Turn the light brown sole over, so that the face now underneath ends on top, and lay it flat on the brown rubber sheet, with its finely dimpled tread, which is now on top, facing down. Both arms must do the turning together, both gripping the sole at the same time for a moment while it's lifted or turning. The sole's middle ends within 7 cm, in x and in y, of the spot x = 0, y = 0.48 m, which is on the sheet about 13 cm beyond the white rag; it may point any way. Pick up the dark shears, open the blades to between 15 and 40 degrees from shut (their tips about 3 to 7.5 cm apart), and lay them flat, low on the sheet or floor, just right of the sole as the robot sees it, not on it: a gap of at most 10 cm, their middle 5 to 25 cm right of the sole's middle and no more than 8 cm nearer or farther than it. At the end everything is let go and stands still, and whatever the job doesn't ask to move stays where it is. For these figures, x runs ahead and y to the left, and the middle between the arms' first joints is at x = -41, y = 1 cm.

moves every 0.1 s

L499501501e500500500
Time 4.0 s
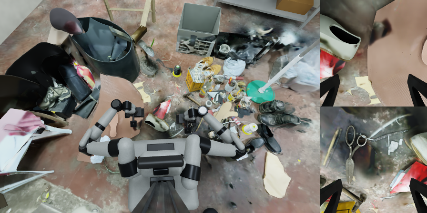C569 R541794333501600503400501495089e601731273 L450787341499600499400499497089e396727278

L496503504501498500500e499499500
L493509507502496499500e499499498
L488515509502494499500e498499497
L482522509501493500500e498500496
L479526510502492500500e498499495
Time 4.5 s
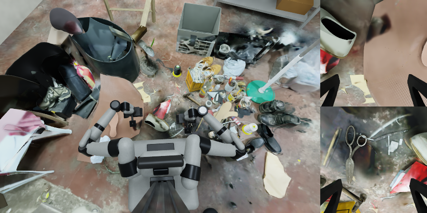C569 R541794333501600503400501495089e601731273 L446794345501600503400501490089e396728277

L475528511503492499500e497499494
L470530510504492499500e496499493
L465532510505493500500e496499492
L462533508505494501500e496499493
L459533506505495501500e496498493
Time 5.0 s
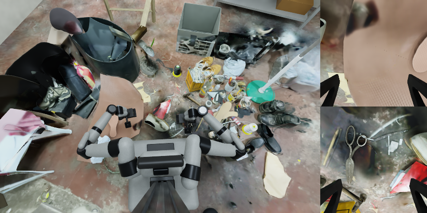C569 R541794333501600503400501495089e601731273 L431810349501599511402503480089e395728274

L456531503506497501500e496498492
L454529500506499502500e496498492
L454528495505500502500e496498493
L456525493504502502500e497498493
L457522489503504502500e497498494
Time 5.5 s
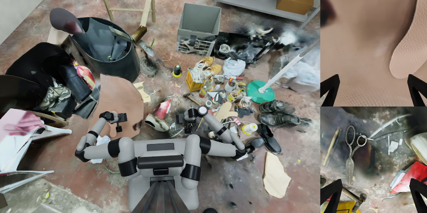C569 R541794333501600503400501495089e601731273 L410824346499598520402502482089e393727270

L459519487502505502500e497497494
L462516485501505501500e498497495
L466513484500505501500e498498495
L470510484500505501500e498498496
L474509485500505501500e498498496
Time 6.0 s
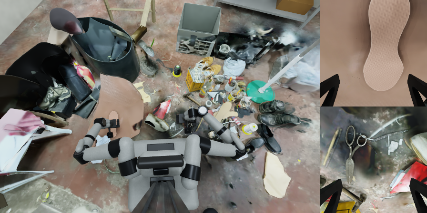C569 R541794333501600503400501495089e601731273 L394832337500598520400501493089e392726268

L478507487499504501500e499498497
L484504490499503500500e499499499
L491501496e499499499
L494499499e500499500
L496499501
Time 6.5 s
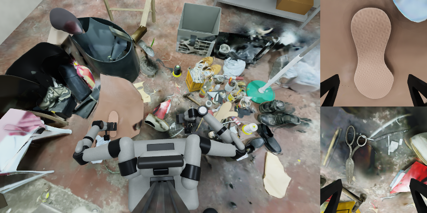C569 R541794333501600503400501495089e601731273 L390834333501598519400501497089e392726267

L497498502
L497498502
L497498502
L497498503
L498498502
L498499502
hold
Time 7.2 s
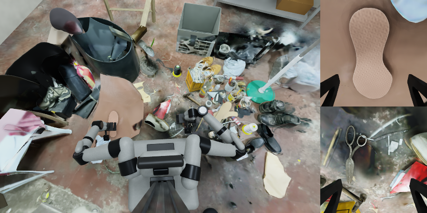C569 R541794333501600503400501495089e601731273 L389834333500598519400501496089e392726267

hold
hold
hold
L503508504498501500489
L505517508496500500489
L512523509496500499495
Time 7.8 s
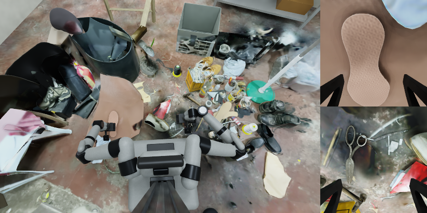C569 R541794333501600503400501495089e601731273 L388839333499599515400500497078e394731269

L514522512497500499500
L508519507
L505517504
L503514502
L502512502
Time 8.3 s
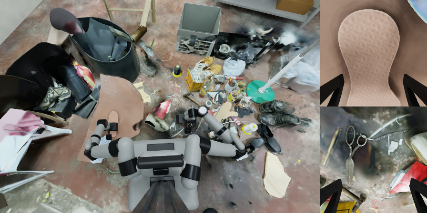C569 R541794333501600503400501495089e601731273 L390848335499599512400499497078e399740273

L503506503
L503502502e502498504
L502500502501500499460e500496503
L502499501500500499460
L501498503501500499467
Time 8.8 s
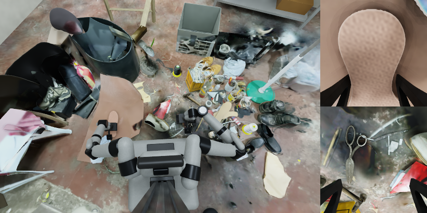C569 R541794333501600503400501495089e601731273 L390849335500599513400500497058e400740274

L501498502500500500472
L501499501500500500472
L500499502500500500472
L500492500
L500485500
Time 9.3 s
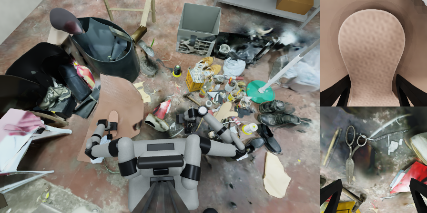C569 R541794333501600503400501495089e601731273 L392848336501599513400502496058e399739274

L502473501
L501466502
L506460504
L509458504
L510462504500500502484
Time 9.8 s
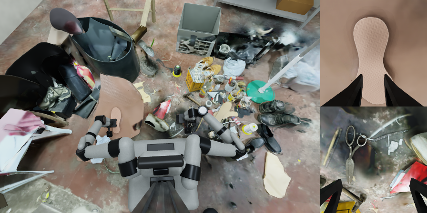C569 R541794333501600503400501495089e601731273 L397830339501599514400502496028e394727272

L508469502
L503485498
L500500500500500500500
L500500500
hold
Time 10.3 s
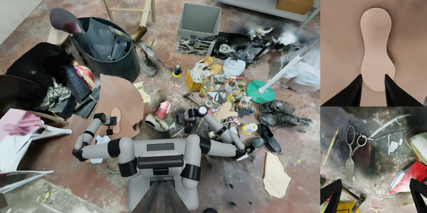C569 R541794333501600503400501495089e601731273 L398824340501599515400501496029e393722271

hold
L500501498
L500501498
L500509500500500500540
L499517503500500501540
L499525507501499501534
L501530506501499499515
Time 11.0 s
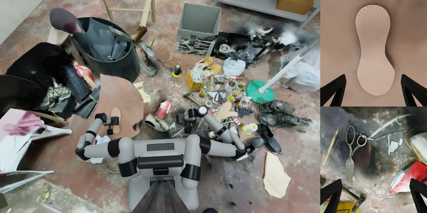C569 R541794333501600503400501495089e601731273 L397830342499599515400499495074e394727273

L502531506501499499506
L502529507
L503518506
L503516503
L501516503
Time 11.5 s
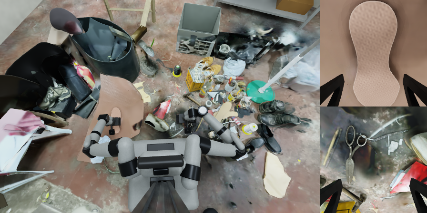C569 R541794333501600503400501495089e601731273 L396840344499599515400499495077e399736276

L501514501
L504512501
L501511502
L500510501
L501509500
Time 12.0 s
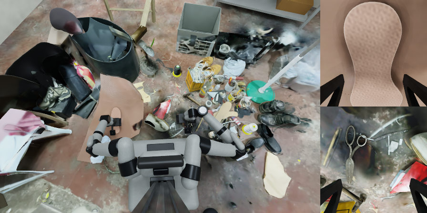C569 R541794333501600503400501495089e601731273 L397845344499599515400500495077e401740278

L501508500
L500508500
L501509501
L501508500
L502505500e502498503
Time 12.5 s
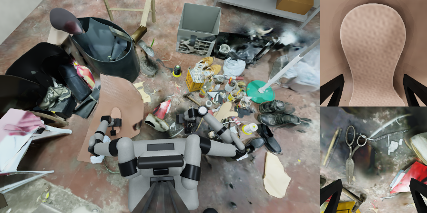C569 R541794333501600503400501495089e601731273 L397848344499599515400500495077e403742279

L501503501e500497502
L500501500501500500460
L501499504502500500460
L500499503501500500467
L501499503501500500473
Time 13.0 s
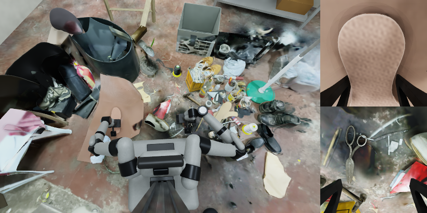C569 R541794333501600503400501495089e601731273 L397850343499599515400500495058e403741279

L499499502501500500473
L499499502501500500473
hold
hold
hold
hold
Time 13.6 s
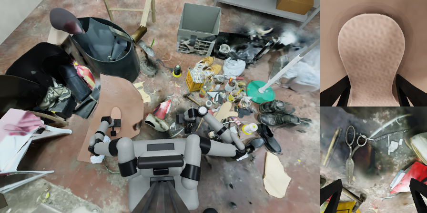C569 R541794333501600503400501495089e601731273 L397849344499599516400500494058e403741279

L501494500
L501488500
L500481499
L498477498
L501471500
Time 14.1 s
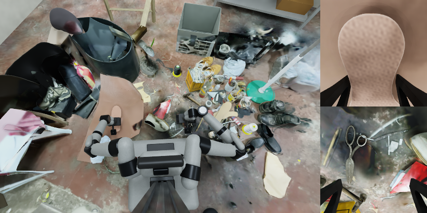C569 R541794333501600503400501495089e601731273 L399841346501598518400502494058e399736277

L504469500
L507468501
L507468501
L505473500
L504477501
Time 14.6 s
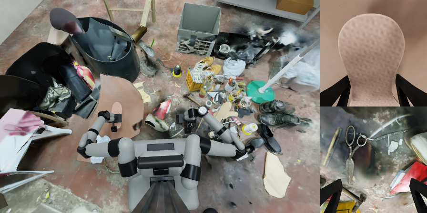C569 R541794333501600503400501495089e601731273 L404826348500598518400502494058e395727275

L501488498
L498496497
L497501495
L497502494
L497501495
L497501495
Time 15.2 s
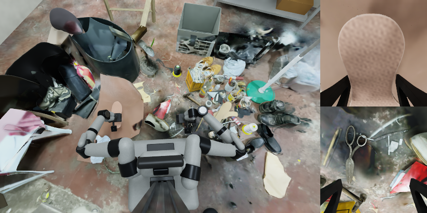C569 R541794333501600503400501495089e601731273 L405824348500599517400501494058e395725275

L498500497
hold
hold
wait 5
L503500504501499500490e501501501
L510498513504496499490e502502503
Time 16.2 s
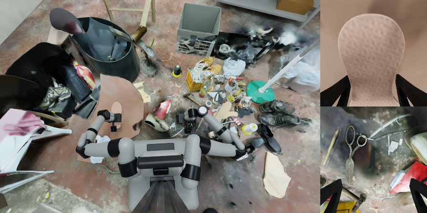C569 R541794333501600503400501495089e601731273 L404824348498599517400500493058e395725275

L522495527508493497490e504505506
L534490540511490495490e507508509
L544485548512487493490e509510513
L549480551512483492490e511511515
L551476551510479491490e513511516
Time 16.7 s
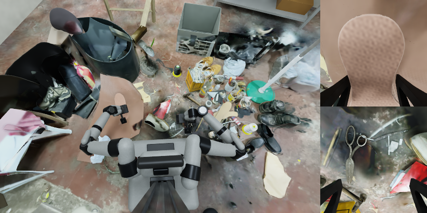C569 R541794333501600503400501495089e601731273 L419818368499594533406510468058e398728280

L552475544506477489490e515511518
L552474536501476488490e517510519
L553475527496475488490e518509520
L555477516491477488490e519508520
L556478505487480488490e519507519
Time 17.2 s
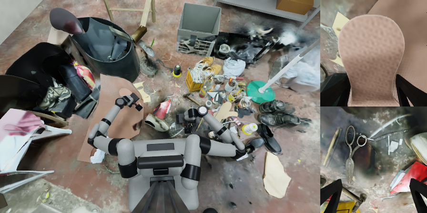C569 R541794333501600503400501495089e601731273 L443807381503596526432521430058e406732289

L555481496483482488490e519506518
L553482489482485488490e518504516
L548482486482489490490e516503514
L539484484484493492490e513502511
L532487487488495494490e510502508
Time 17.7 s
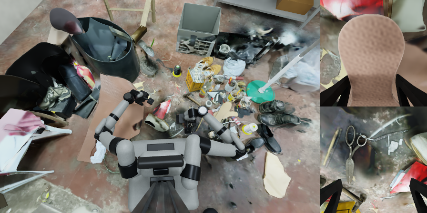C569 R541794333501600503400501495089e601731273 L465799375517598498451507413058e413734296

L519491492493497496490e506501505
L510495498498499498490e503501502
L504498501
L503499501
L503499501
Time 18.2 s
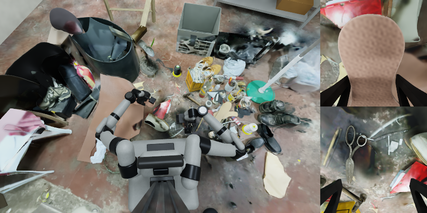C569 R541794333501600503400501495089e601731273 L468798374520598494453504412058e414734297

L503499501
L502500501
hold
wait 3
R498501501500500501500e500501500
R494502502500502504500e499502500
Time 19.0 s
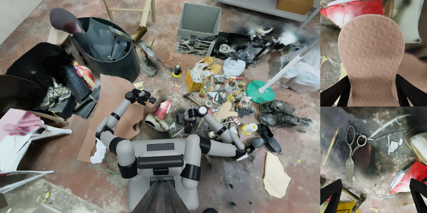C569 R541794333500600503400500495089e600732273 L469797374520598494453504412058e414734297

R487505505500504508500e498505501
R480507509501506511500e496508501
R474508512501508515500e495511502
R469506516502509518500e494512503
R467506520503510520500e493513503
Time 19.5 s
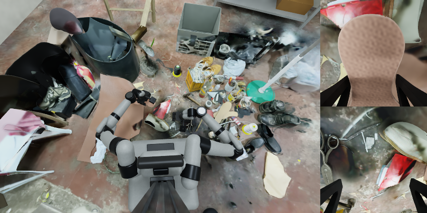C569 R528798338476597505403476508089e598736274 L469797374520598494453504412058e414734297

R464505522504510521500e492515504
R463502525505510522500e491516505
R462500527506510523500e490516505
R463497529507510523500e489516506
R465494529508509523500e488516506
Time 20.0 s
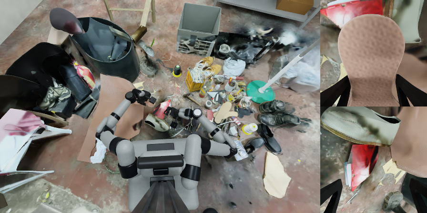C569 R509798349442579519424439520089e594744275 L469797374520598494453504412058e414734297

R468491529510509522500e488515505
R471490527510508521500e488514505
R472488523511507520500e488513506
R476487521511506518500e488512505
R479486517511505517500e489511505
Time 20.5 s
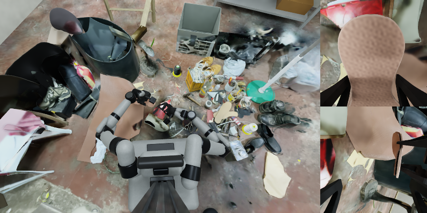C569 R495793360421549538454413516089e588750277 L469797374520598494453504412058e414734297

R483487514510504514500e490509505
R485488510509503512500e491508504
R488489508508503510500e492506504
R491492506506502507500e494505503
R494495503503501504500e496503502
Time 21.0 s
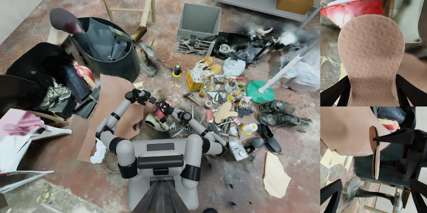C569 R489789364416529546471405507089e585753278 L469797374520598494453504412058e414734297

R498496503e498501502
R499498501
hold
hold
hold
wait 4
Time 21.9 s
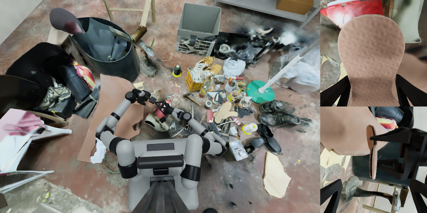C569 R489788364416528547472404507089e584754279 L469797374520598494453504412058e414734297

R495503503500500500483
R490505505500499500483
R486506506500499500471
R486506506501499500481 Le499490503
R489504503500499500491 Le499488504
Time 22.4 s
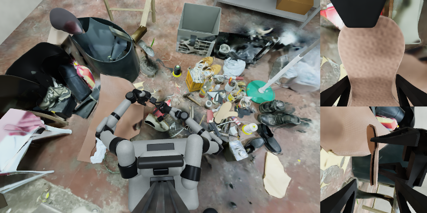C569 R485791367416527548472404506051e579757281 L470798373520598493452504412058e414733298

R491504502499499500485 L499497502
R492503502500499499484 L497497504
R492504501500499499491 L498499501
R493504501
R496503501 Le500489503
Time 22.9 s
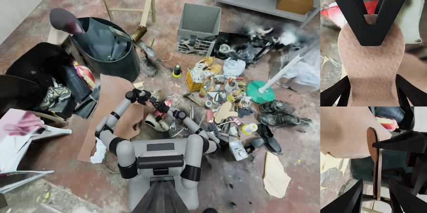C569 R481792368416527548473404506034e577759282 L470797374520598495452505412058e414731298

R498502499500500499496 Le500491503
R499502498
R500502498
hold
hold
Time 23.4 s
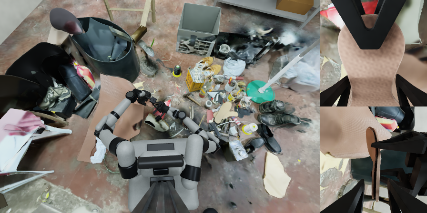C569 R481792368416527548472404505030e576759283 L470797374520598494452505412058e414729299

R500501499
R500501499499500500470
R500501499499500500470
R500500499499500500484
R501501500500500500495
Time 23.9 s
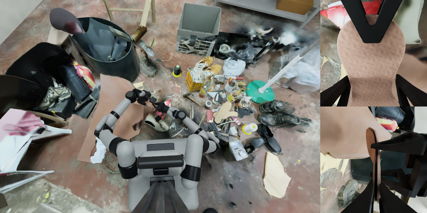C569 R480791368416527547472404505006e576759283 L469797374520598494452505412058e414729299

R501502500500500500495
R500501500500500500495
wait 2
L500499501500500500533
L500500500500500500533
L500500500500500500527
R499497500 L500501499499500500507
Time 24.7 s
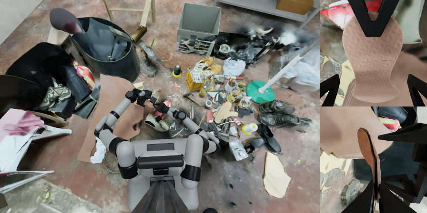C569 R481794368417528547471404507005e576759282 L469797374520598495452505412089e414729299

R499495501 L501502499
R499496501 L500502498
R499496501 L500502498
R499497501492502506495 L500501499503499498500
R500498500484505511495 L501501500507498496500
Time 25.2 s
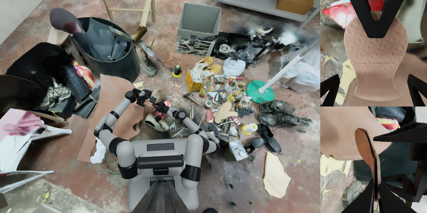C569 R481792368416528547476404514005e576759282 L470796375522598498453509412089e413729298

R500501500476508515495 L500501501510496495500
R500502499471510517495 L498504500511495494500
R500502500467512521495 L498504500513495493500
R500500500465513523495 L498505499514495493500
R500501500461513524495 L497504500516494492500
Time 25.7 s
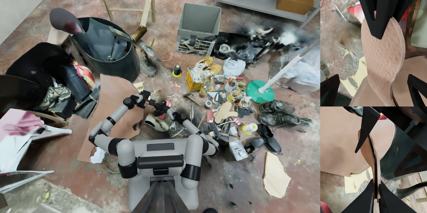C569 R481792368416528547513426566005e575763277 L470796376533592523464535414089e406731290

R499500499459513526495 L497504499517494492500
R499500499459514526495 L497505499516494492500
R498501498460514526495 L497505499516494492500
R497501498461513525495 L499504499516494492500
R497500498463512525495 L499504499515494492500
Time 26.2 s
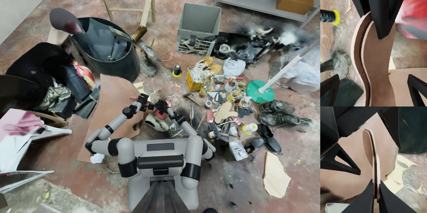C569 R481793368417529547550502587005e570769272 L470797377540575552479563425089e402735281

R498497499467511523495 L499503499514495492500
R498498500470511520495 L498502500513495493500
R499499501475510516495 L499501500511496495500
R498498500479508515495 L500500500509497496500
R498498500489504509495 L500499500505498498500
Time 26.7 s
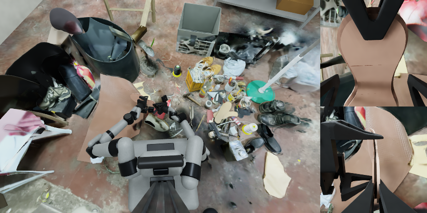C569 R481793368416528547554553565005e562775269 L470799377542560568491578438089e401740276

R499499500497502503495
L501497500
L501498500
hold
hold
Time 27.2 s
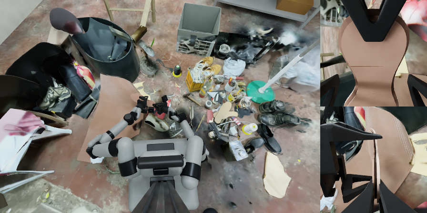C569 R481793368416528547554554564005e561775269 L470798377542559569491578438089e401741275

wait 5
L499500500500501500491
L498501500500501499491
L498502500500501499485
L498503499499501500490
L498504498499501500460
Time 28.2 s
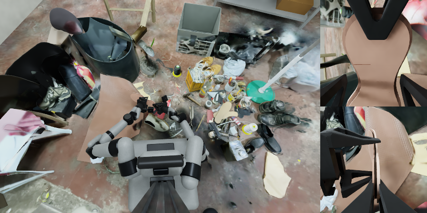C569 R481793368416528548554555564005e561775269 L470797377543558569491579440069e401740275

L498503499499500500461
L499502499499500500472
L499502499499500500472
L500502499499500500472
R500501500495501503495 L499503499494502503490
R500501500490503506495 L499503499490504506490
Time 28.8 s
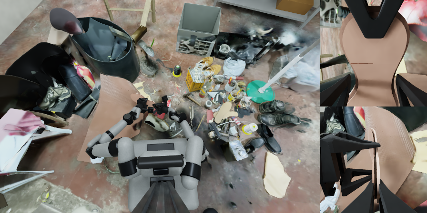C569 R481793367416528547554559560005e560776268 L469799376543562566489576436059e401740276

R500498502487505509495 L499501500486505509490
R500498502485505510495 L498499502485505510490
R500499502486505509495 L499501501486505510490
R500500501488505508495 L499501501488504509490
R500499501493503505540 L499501501493502505490
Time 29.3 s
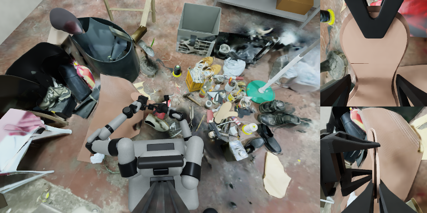C569 R481793368416527548548578540010e552779268 L469799376538580546474557422059e402735282

R500499501498501502540 L499501500497501502490
R501502500499500499540
R501502500500500499526 L502499499
R501502500500499499513 L502499499
L502499499
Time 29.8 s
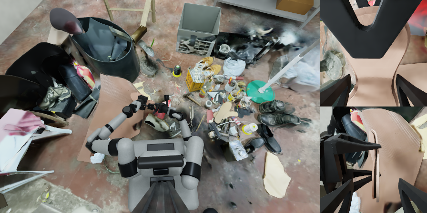C569 R481792368417527548548579539059e551779268 L468799376537581545474555421059e402734282

L502499500
hold
hold
hold
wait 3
L491500504
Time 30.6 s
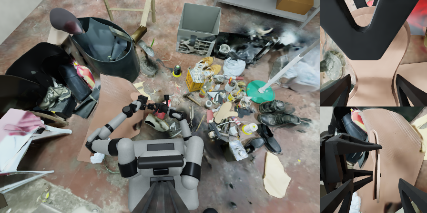C569 R480792368416527547548579539060e551779268 L468799376537582544473555421059e402734282

L483501508
L472504505500503504490
L463506501500506507490
L470505499499504506490
L470506496499505506490
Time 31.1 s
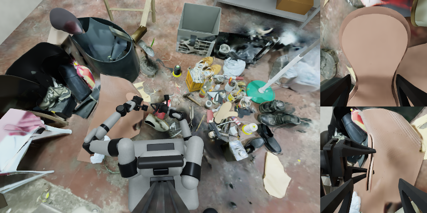C569 R480792368416527547548579539060e551779268 L457803375536585539464551422059e400730281

L470507491499509507490
L465510489499509509490
L460511489499508510490
L464509488500509510490
L465509489500509510490
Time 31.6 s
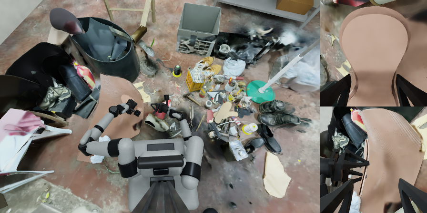C569 R481792368416527547548579539060e551779268 L442808367529591530444542429059e397725278

L464509489499509509490
L465510488499509509490
L465509489499508509490
L466508490500509508490
L466508490500509508490
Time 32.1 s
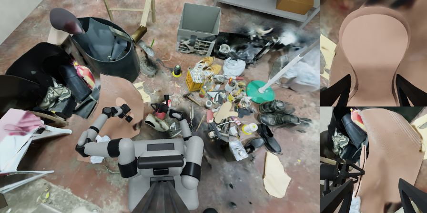C569 R481792368416527547548579539060e551779268 L425814359519596521426528438059e395722276

L466508490500509508490
L467509489500509508490
L466510489499509508490
L466511488499509508490
L467511488499509508490
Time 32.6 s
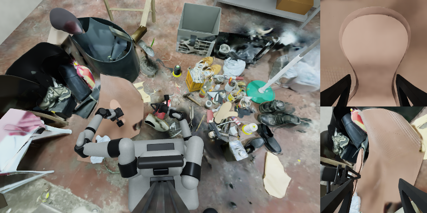C569 R481792368416527547548579539060e551779268 L409819352507598516413514452059e395721276

L469511486499509507490
L468512485499509507490
L469516486499508507490
L470520488499506506490
L477519490499505504490
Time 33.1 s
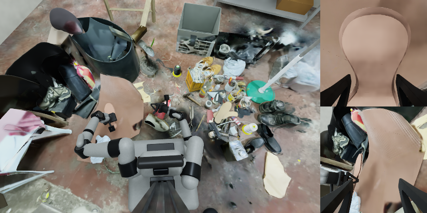C569 R481792368416527547548579539060e551779268 L392826345495599513406500465059e395723275

L484524492499503501490
L487529495
L488529494
L492531493
L493533496
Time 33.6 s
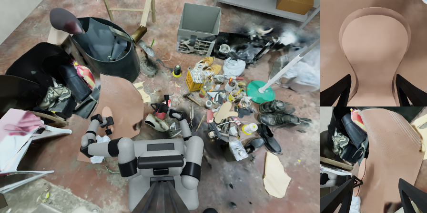C569 R481792368416527547548579539060e551779268 L383838342494599513406499466059e398732277

L497531497
L503528497
L506520501
L505515502
L503509503
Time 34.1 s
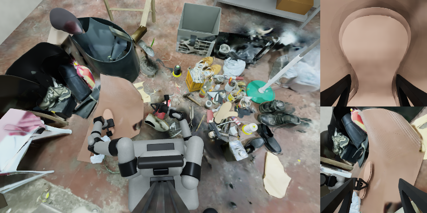C569 R481792368416527547548579539060e551779268 L382848341495599511406499467059e403740281

L503504502
L503501502502501499522
L501501502501501500522
L502501502501501499519
L502501501
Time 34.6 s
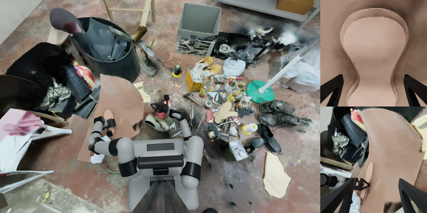C569 R481792368416527547548579539060e551779268 L383849341496599512405500467079e404741281

hold
hold
hold
L501490499
L501478499
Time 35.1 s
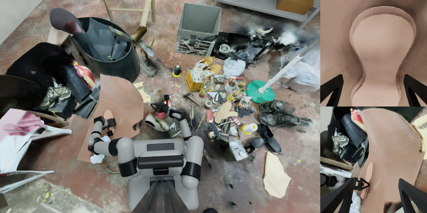C569 R481792368416527547548579539060e551779268 L385847342498599513406503467079e402738280

L496461495
L493451490499499503500
L492446492500500503500
L491449493501500503500
L493470494
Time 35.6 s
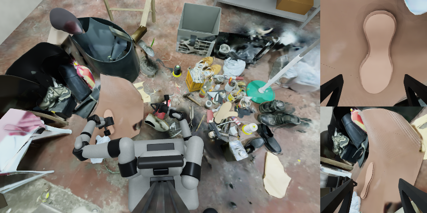C569 R481792368416527547548579539060e551779268 L385826338497599513406502467079e393721272

L495489497
L498499499
L499501498
hold
hold
hold
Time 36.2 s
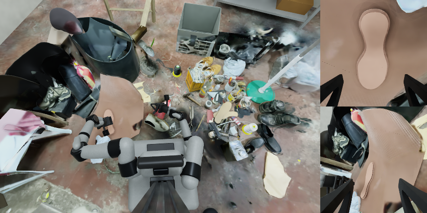C569 R481792368416527547548579539060e551779268 L383824338496599513406500467079e392718271

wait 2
R500501500e500500499
R501503502501501498500e501500500
R503506504503501495500e503499502
R505508508505501493500e506497504
R504508509506500491500e508496506
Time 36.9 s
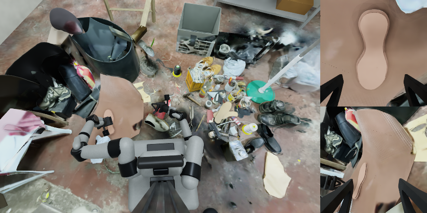C569 R483795370419532550554573542060e553778269 L383824337496599513406500467079e392718271

R506510511508500489500e510495507
R508510513510500487500e511494507
R510511513511500485500e513493508
R511510514513499483500e514491509
R512508515516497481500e516490510
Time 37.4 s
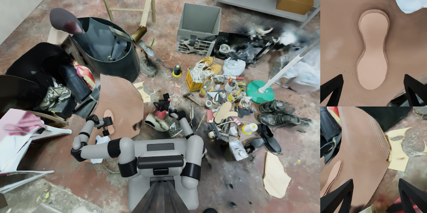C569 R488801378429540557570546555060e559775273 L383824337496599513406500467079e392718271

R514507515517495480500e517489510
R514505514518493479500e517487511
R513503513519492478500e518486511
R512501511520490477500e518485511
R511501509521487476500e519483511
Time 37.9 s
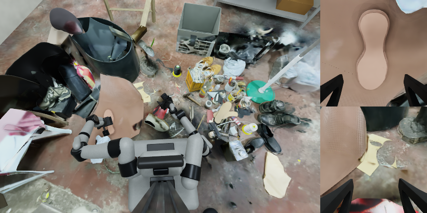C569 R495804385437544564569495572060e567768279 L383824337496599513406500467079e392718271

R511502506521485475500e519482511
R510503501520483474500e519481510
R509505497518480473500e519480509
R509508493517478472500e518478509
R511512490516477472500e518477509
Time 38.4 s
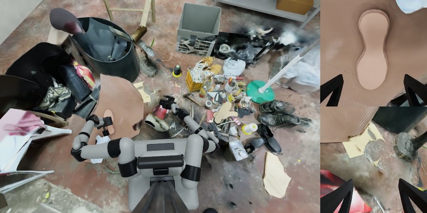C569 R500807384438551560527443577060e576758284 L383824337496599513406500467079e392718271

R514517485514476472500e517477507
R520521482511475471500e517477506
R524524479509475471500e516476505
R530526477507475471500e515476504
R536528475504476471500e514476503
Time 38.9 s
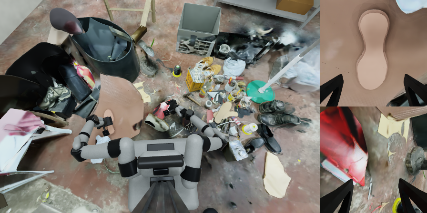C569 R512819375446571545461431561060e584747287 L383824337496599513406500467079e392718271

R542528474502477471500e513476502
R547527474501478472500e512477501
R552524475500480473500e511478501
R555521476498482474500e510479500
R555517477497483475500e509480499
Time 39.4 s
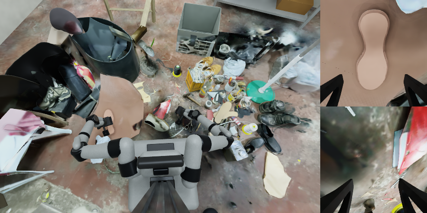C569 R537832363472591532415461536060e589736287 L383824337496599513406500467079e392718271

R554513479497485477500e507482499
R551511480496487480500e506484499
R548508482496489482500e505486498
R541504485496491485500e505488498
R532502487497493488500e503491498
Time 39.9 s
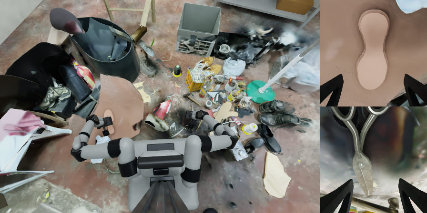C569 R561836357498597526402492519060e592729287 L384824337496599513406500467079e392718271

R523502490497495491500e502493499
R513502492498497495500e501496500
R504501495e500498500
R500501497
R498501498
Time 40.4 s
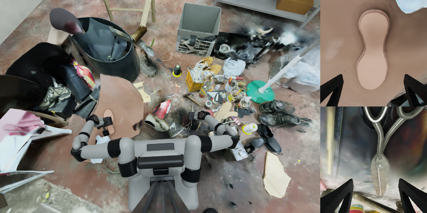C569 R567836355504597524401500516060e593727287 L384824337496599513406500467079e392718271

R497500499
R497501498
R497501498
R497501498
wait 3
R499505504
R499511507
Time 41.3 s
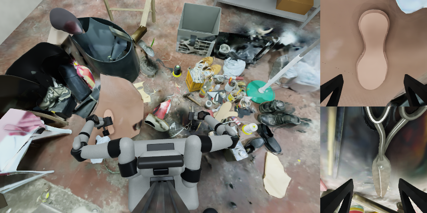C569 R568837355504597524401501516060e592728287 L384824337496599513406500467079e392718271

R497517511
R494519512499499501500
R493514506
R492512505
R496512507
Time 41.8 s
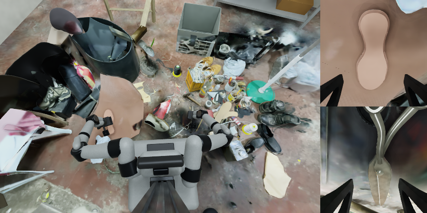C569 R567844360505597524401501515060e587735291 L384824337496599513406500467079e392718271

R497512507
R496511503
R496510502
R497509501
R497507501
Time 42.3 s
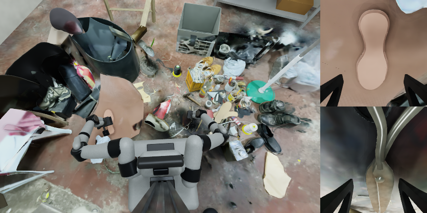C569 R567849362505597524401501515060e583739293 L384824337496599513406500467079e392718271

R497504500
R498504501
R499505501
R498506501
R497506500
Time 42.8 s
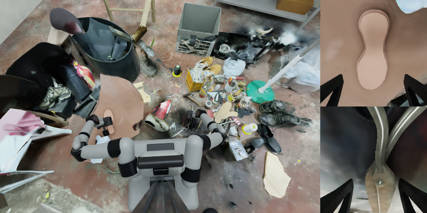C569 R567850363505597524401501515060e582740294 L384824337496599513406500467079e392718271

R497504500500499501495
R498502499500499501495
R498501499
R499501499
R499501498
R499501499
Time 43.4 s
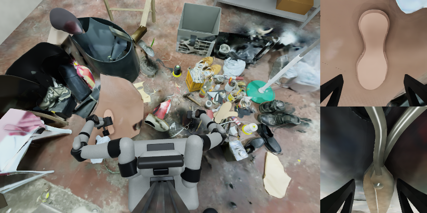C569 R566851363504597524401501514055e581741294 L384824337496599513406500467079e392718271

R499501499499501501465
R500501500500501501465
R500500500500500500479
R500500499500500500484
R500500500500500500484
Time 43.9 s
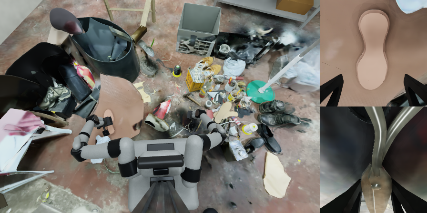C569 R566851363504597524401500514036e582741294 L384824337496599513406500467079e392718271

R500501500500501500484
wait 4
R500491499 L508495501499499496500
R499482499 L516490502498498493500
R499469500 L522485504498497490500
R501458506 L523482505498497489500
R504462511 L517486504498498492500
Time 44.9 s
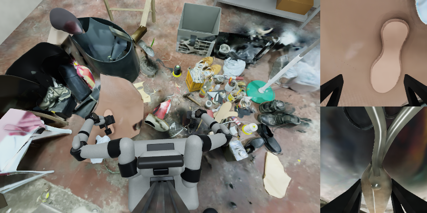C569 R564842360503598522401499514036e587734291 L393820338510599510408513462079e392717271

R499464508502500501490 L518485504498498491495
R492464502500500503490 L523484504498498489495
R492469503500500503490 L516486504498498492500
R487470507499501507490 L518484504498497490500
R480469507497503511490 L524481504497496487500
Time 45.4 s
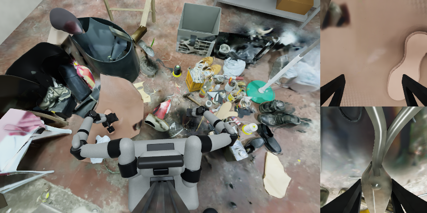C569 R559830358494598518402491517036e591727290 L404813339528596507414528457074e393716273

R471467509497503515490 L528479506497496486495
R468467512498503516490 L528479506498496487495
R468468510498503516490 L528479505498496487495
R466469508497503517490 L528480503497497486500
R465468509497503518490 L528480503496497486500
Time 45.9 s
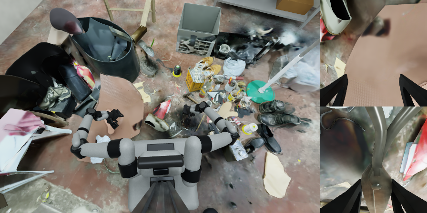C569 R544818358470595510409468526036e591724291 L419802342551586506427547450067e393715274

R465467511497503518490 L528480503496497486500
R465468510497503518490 L529479504497497486495
R464468509498503518490 L528479504497496486495
R464468509498503518490 L528480503497496487500
R464467509497503518490 L527480503497497487500
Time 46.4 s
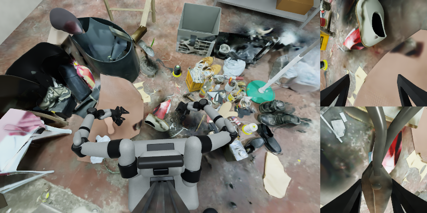C569 R528807359445583504423447536036e589725293 L433792345571570507446560442062e394714276

R464466509497503518490 L528480504497497486500
R464466509497503518490 L531478504497497486500
R464466508497503518490 L530479503497497486494
R464466508498503518490 L529479504497497486494
R464466507498503519490 L530479505497496486494
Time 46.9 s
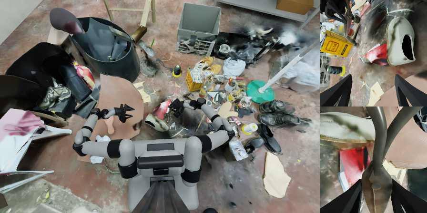C569 R512796360424565502443433547036e587727295 L448782347586550510467569435055e395715277

R463466506497503519490 L531479504497497486500
R462466505497503519490 L531478505498496486500
R463465505497503520490 L531478505498496486500
R463466505496504520490 L531478504497496485500
R464466505496504519490 L530479505497495485500
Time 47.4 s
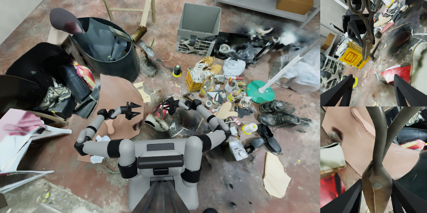C569 R496784361409541502468425558036e584732296 L463772350595528514488572431053e396717278

R463465505497504519490 L530479505497495485493
R463466504497503519490 L530479504497496485493
R468470503497503517490 L525484503497497487500
R474473503498502514490 L522486502497497489500
R484480503500501509490 L512493502498497494500
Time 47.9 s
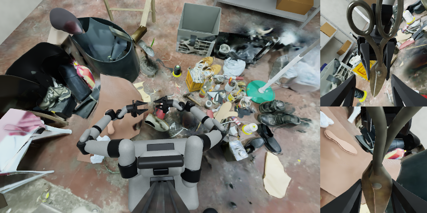C569 R483774361402519505488425565036e580737297 L475763352598509518507570429046e397720279

R492485503501500505490 L504498501499499497500
R497488503501501503490
R498488503
R498488503502500503490
R498489502
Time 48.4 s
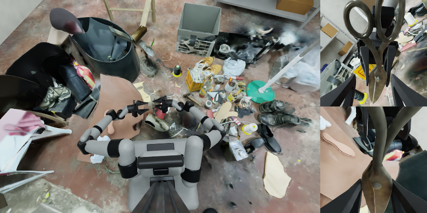C569 R482773361402517505490424565036e580738297 L476762352598507518508569428046e398721280

R498490502
R498492502
R499494502
R499496501
hold
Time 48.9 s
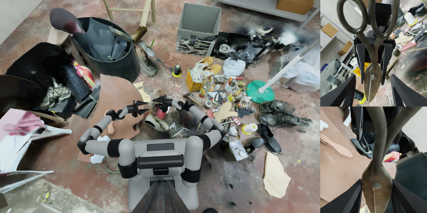C569 R482771362401516505491423564036e580738298 L476763352598507518509569428046e398721280

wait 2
L507499500
L514499500
L518499501500500501492
L518499499501501501492
L514499499
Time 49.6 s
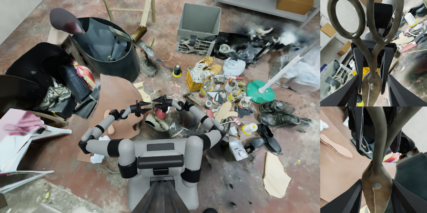C569 R481771362401515505491423564036e580738298 L481763352598507519509569428037e398722281

L509498500
L508499500
L508499500500501500500
L509499499
L508500499
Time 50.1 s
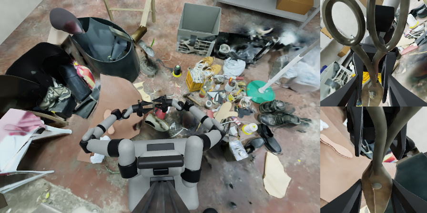C569 R481771362401515505491423564036e580738298 L484763353598506518509569428037e399723282

L507500500
L508499499
L506499499
L504499499500501501496
L502499500
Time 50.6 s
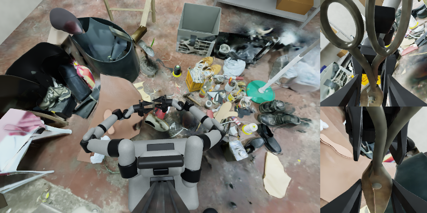C569 R482771362401515505491423564036e580738298 L486763352598506518509568428035e400724282

L502500500
hold
L502500499
hold
L501500499500500501467
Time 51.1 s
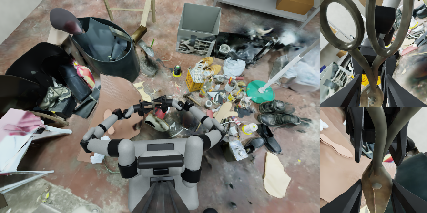C569 R482771362401515505491423564036e580738298 L486763353598507518508568428026e400724282

L501500499500500500467
L500499499501500500482
L500500499501500500487
L500500499500500500487
L500500499500500500487
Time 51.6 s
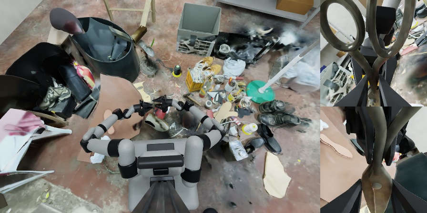C569 R482771362401515505491423564036e580738298 L486762353598507518508569428014e400724282

R500500500499500500534
R500500500499500500534
R500502500500500499527
R500506498499500498507 L500497502
R500506498 L500495503
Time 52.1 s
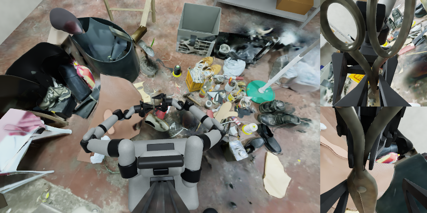C569 R481769362401514505493423564069e579737298 L487764351598508517507568427014e400724282

R501506498 L500495503
R501505499 L500497502
R501503499 L500497502
R500502499 L500498501
R500502499 L500498501
R501502499
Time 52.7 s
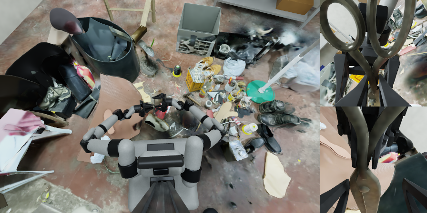C569 R481770362401515506492423564069e579737298 L487763352598508517507568427014e399724282

R501502499
hold
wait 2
L490500499
L481501499
L472507497502502504490
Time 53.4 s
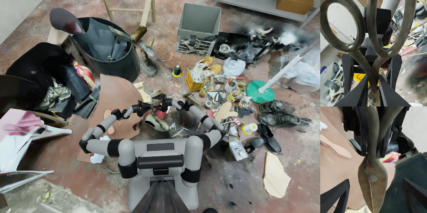C569 R481770362401515505492424564069e580737298 L483762352598507517508569428014e399722281

L468515496502503508490
L469523494504505513490
L472527493506506516490
L474528494506507518490
L474527494507507518490
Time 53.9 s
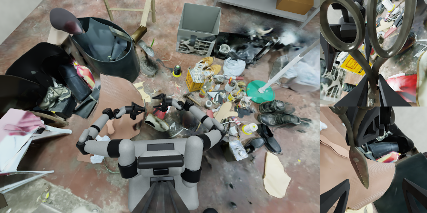C569 R481770362401515505492424564069e580737298 L469773349595531510483573434014e397719279

L473526495507507518490
L473527495506506517490
L472528495506506518490
L472528494506507518490
L472529494506507519490
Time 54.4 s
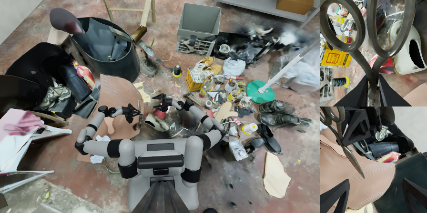C569 R481770362401515505492424564069e580737298 L457785347582557504453571447013e396717279

L473529494506506518490
L471530494506506518490
L474528494506506518490
L475528495506505517490
L474527495507506517490
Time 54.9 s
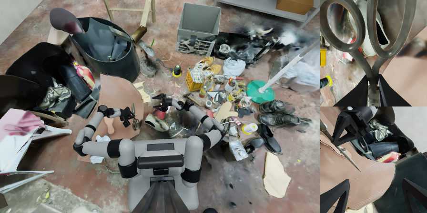C569 R481770362401515505492424564069e580737298 L444799344559581503426556462013e395716277

L473528495506505517490
L474528494506505517490
L474528494506506517490
L473529493506506518490
L472530493506506518490
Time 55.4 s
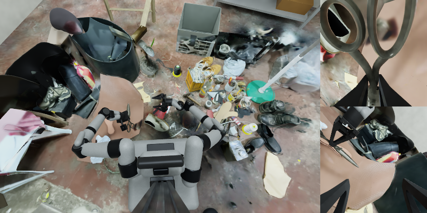C569 R481770362401515505492424564069e580737298 L432810343533594509409535476013e394717275

L472530491506506518490
L471531491505506519490
L470530490505506519490
L472532492505505517490
L474534492505504515490
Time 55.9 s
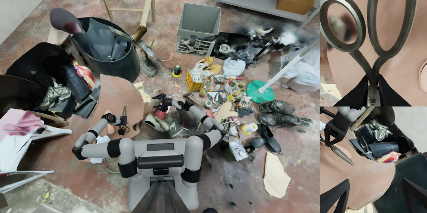C569 R481770362401515505492424564069e580737298 L419823340506598517401508489013e394719272

L483524492502502509490
L486526492500500505490
L485532496500500504490
L485532496500500503490
L489532493
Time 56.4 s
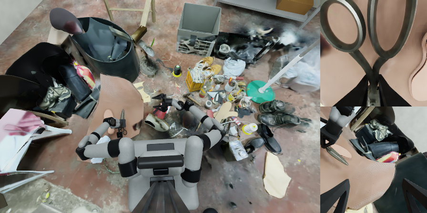C569 R481770362401515505492424564069e580737298 L413836338499598517400501491013e395726273

L492534494
L495529499
L496524497
L498519498
L497516499
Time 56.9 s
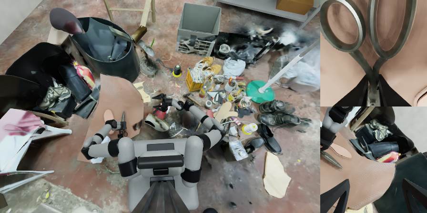C569 R481770362401515505492424564069e580737298 L412846337500598517400501491013e398734274

L497510498
L497506497
L496504498500500501520
L496504498501500501520
L496504498500500501517
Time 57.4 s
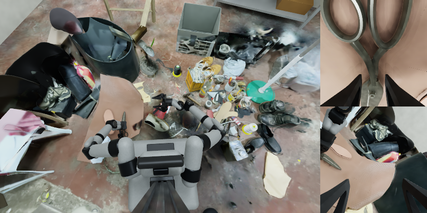C569 R481770362401515505492424564069e580737298 L412847338500598519400501491031e398735274

L497505494
L498504495
L500502496
L500501497
L500491495
L500481494498500500500
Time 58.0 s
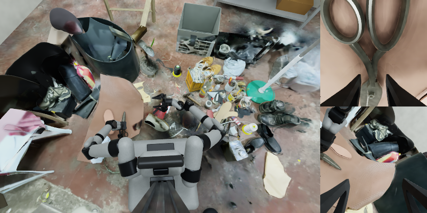C569 R481770362401515505492424564069e580737298 L412846337500598518400502491032e398734274

L501476481494498501500
L500473474492496501500
L502475469490497501500
L499478470490497501500
L499486485495498501500
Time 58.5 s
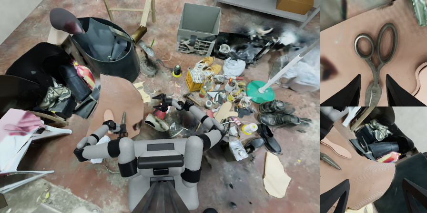C569 R481770362401515505492424564069e580737298 L415835325501600504401502485032e394723271

L497494496
L498499499
hold
hold
hold
hold
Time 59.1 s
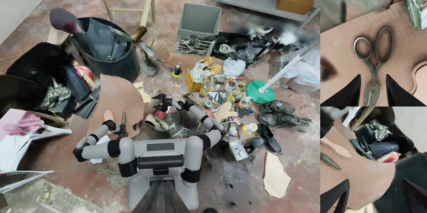C569 R481770362401515505492424564069e580737298 L414835324500600503401501485032e393722270

hold
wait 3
L501509497499500500500
L501518493498501500500
L501526491
L504530489497501499500
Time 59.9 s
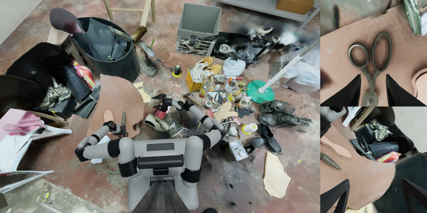C569 R481770362401515505492424564069e580737298 L414840322499600501401499486032e394725271

L505526492498500498500
L505521497
L502516501
L502515501
L503509499
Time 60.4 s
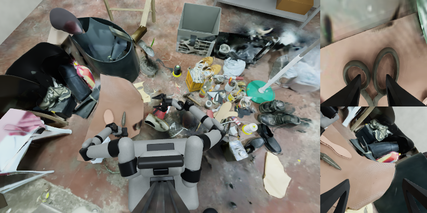C569 R481770362401515505492424564069e580737298 L415849320499600499401499487032e397732272

L503505499
L503502501500500499507
L505502502500500499507
L508502503500499499518
L509502504500498499515
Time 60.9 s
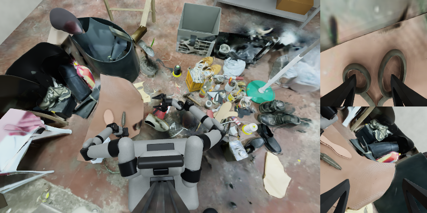C569 R481770362401515505492424564069e580737298 L417849320500600499401500486048e397733272

L509502505500497500518
L508501506500496500511
L507501507501495499514
L508501507501495499509
L506501507501495500510
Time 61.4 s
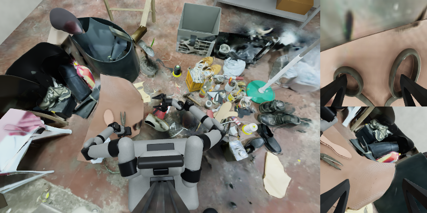C569 R481770362401515505492424564069e580737298 L420850322500600498402500480071e398734273

L505501506501496500506
L504501506501497499506
L504501507
L504501506
L501502503
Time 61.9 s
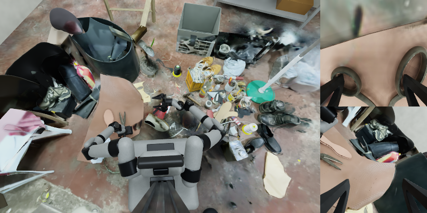C569 R481770362401515505492424564069e580737298 L421849323501600499403501478077e398734273

L499494502
L500487502
L497475503
L492467505502500501500
L486459505503502502500
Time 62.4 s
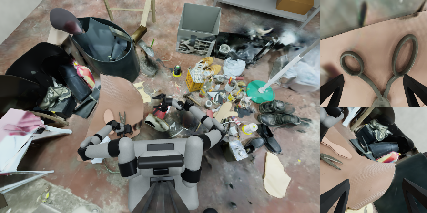C569 R481770362401515505492424564069e580737298 L421839324501600500403501477077e395726272

L482454506504502502500
L479450507505502502500
L480449507505503501500
L485455505503503500500
L487461504502503500500
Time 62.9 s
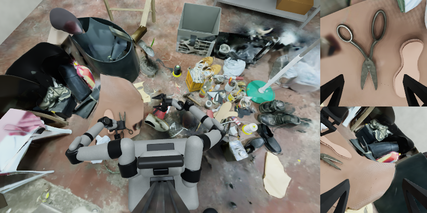C569 R481770362401515505492424564069e580737298 L411816328498600507402499481077e391708267

L494479502
L499492500
L503499499
L504500498
L504501498
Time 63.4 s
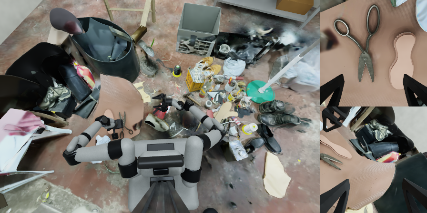C569 R481770362401515505492424564069e580737298 L409812328497600509402499481077e391704266

L504501498
L503500499
hold
hold
hold
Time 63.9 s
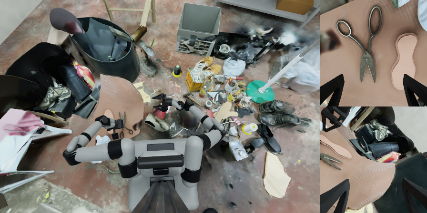C569 R481770362401515505492424564069e580737298 L410812328498600508402500482077e391704266

hold
hold
hold
hold
hold
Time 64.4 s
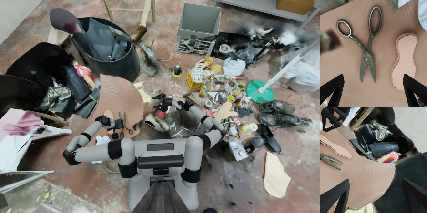C569 R481770362401515505492424564069e580737298 L410812328498600508402500482077e391704266

hold
hold
hold
hold
hold
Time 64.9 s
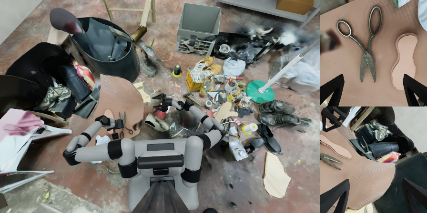C569 R481770362401515505492424564069e580737298 L410812328498600508402500482077e391704266

done
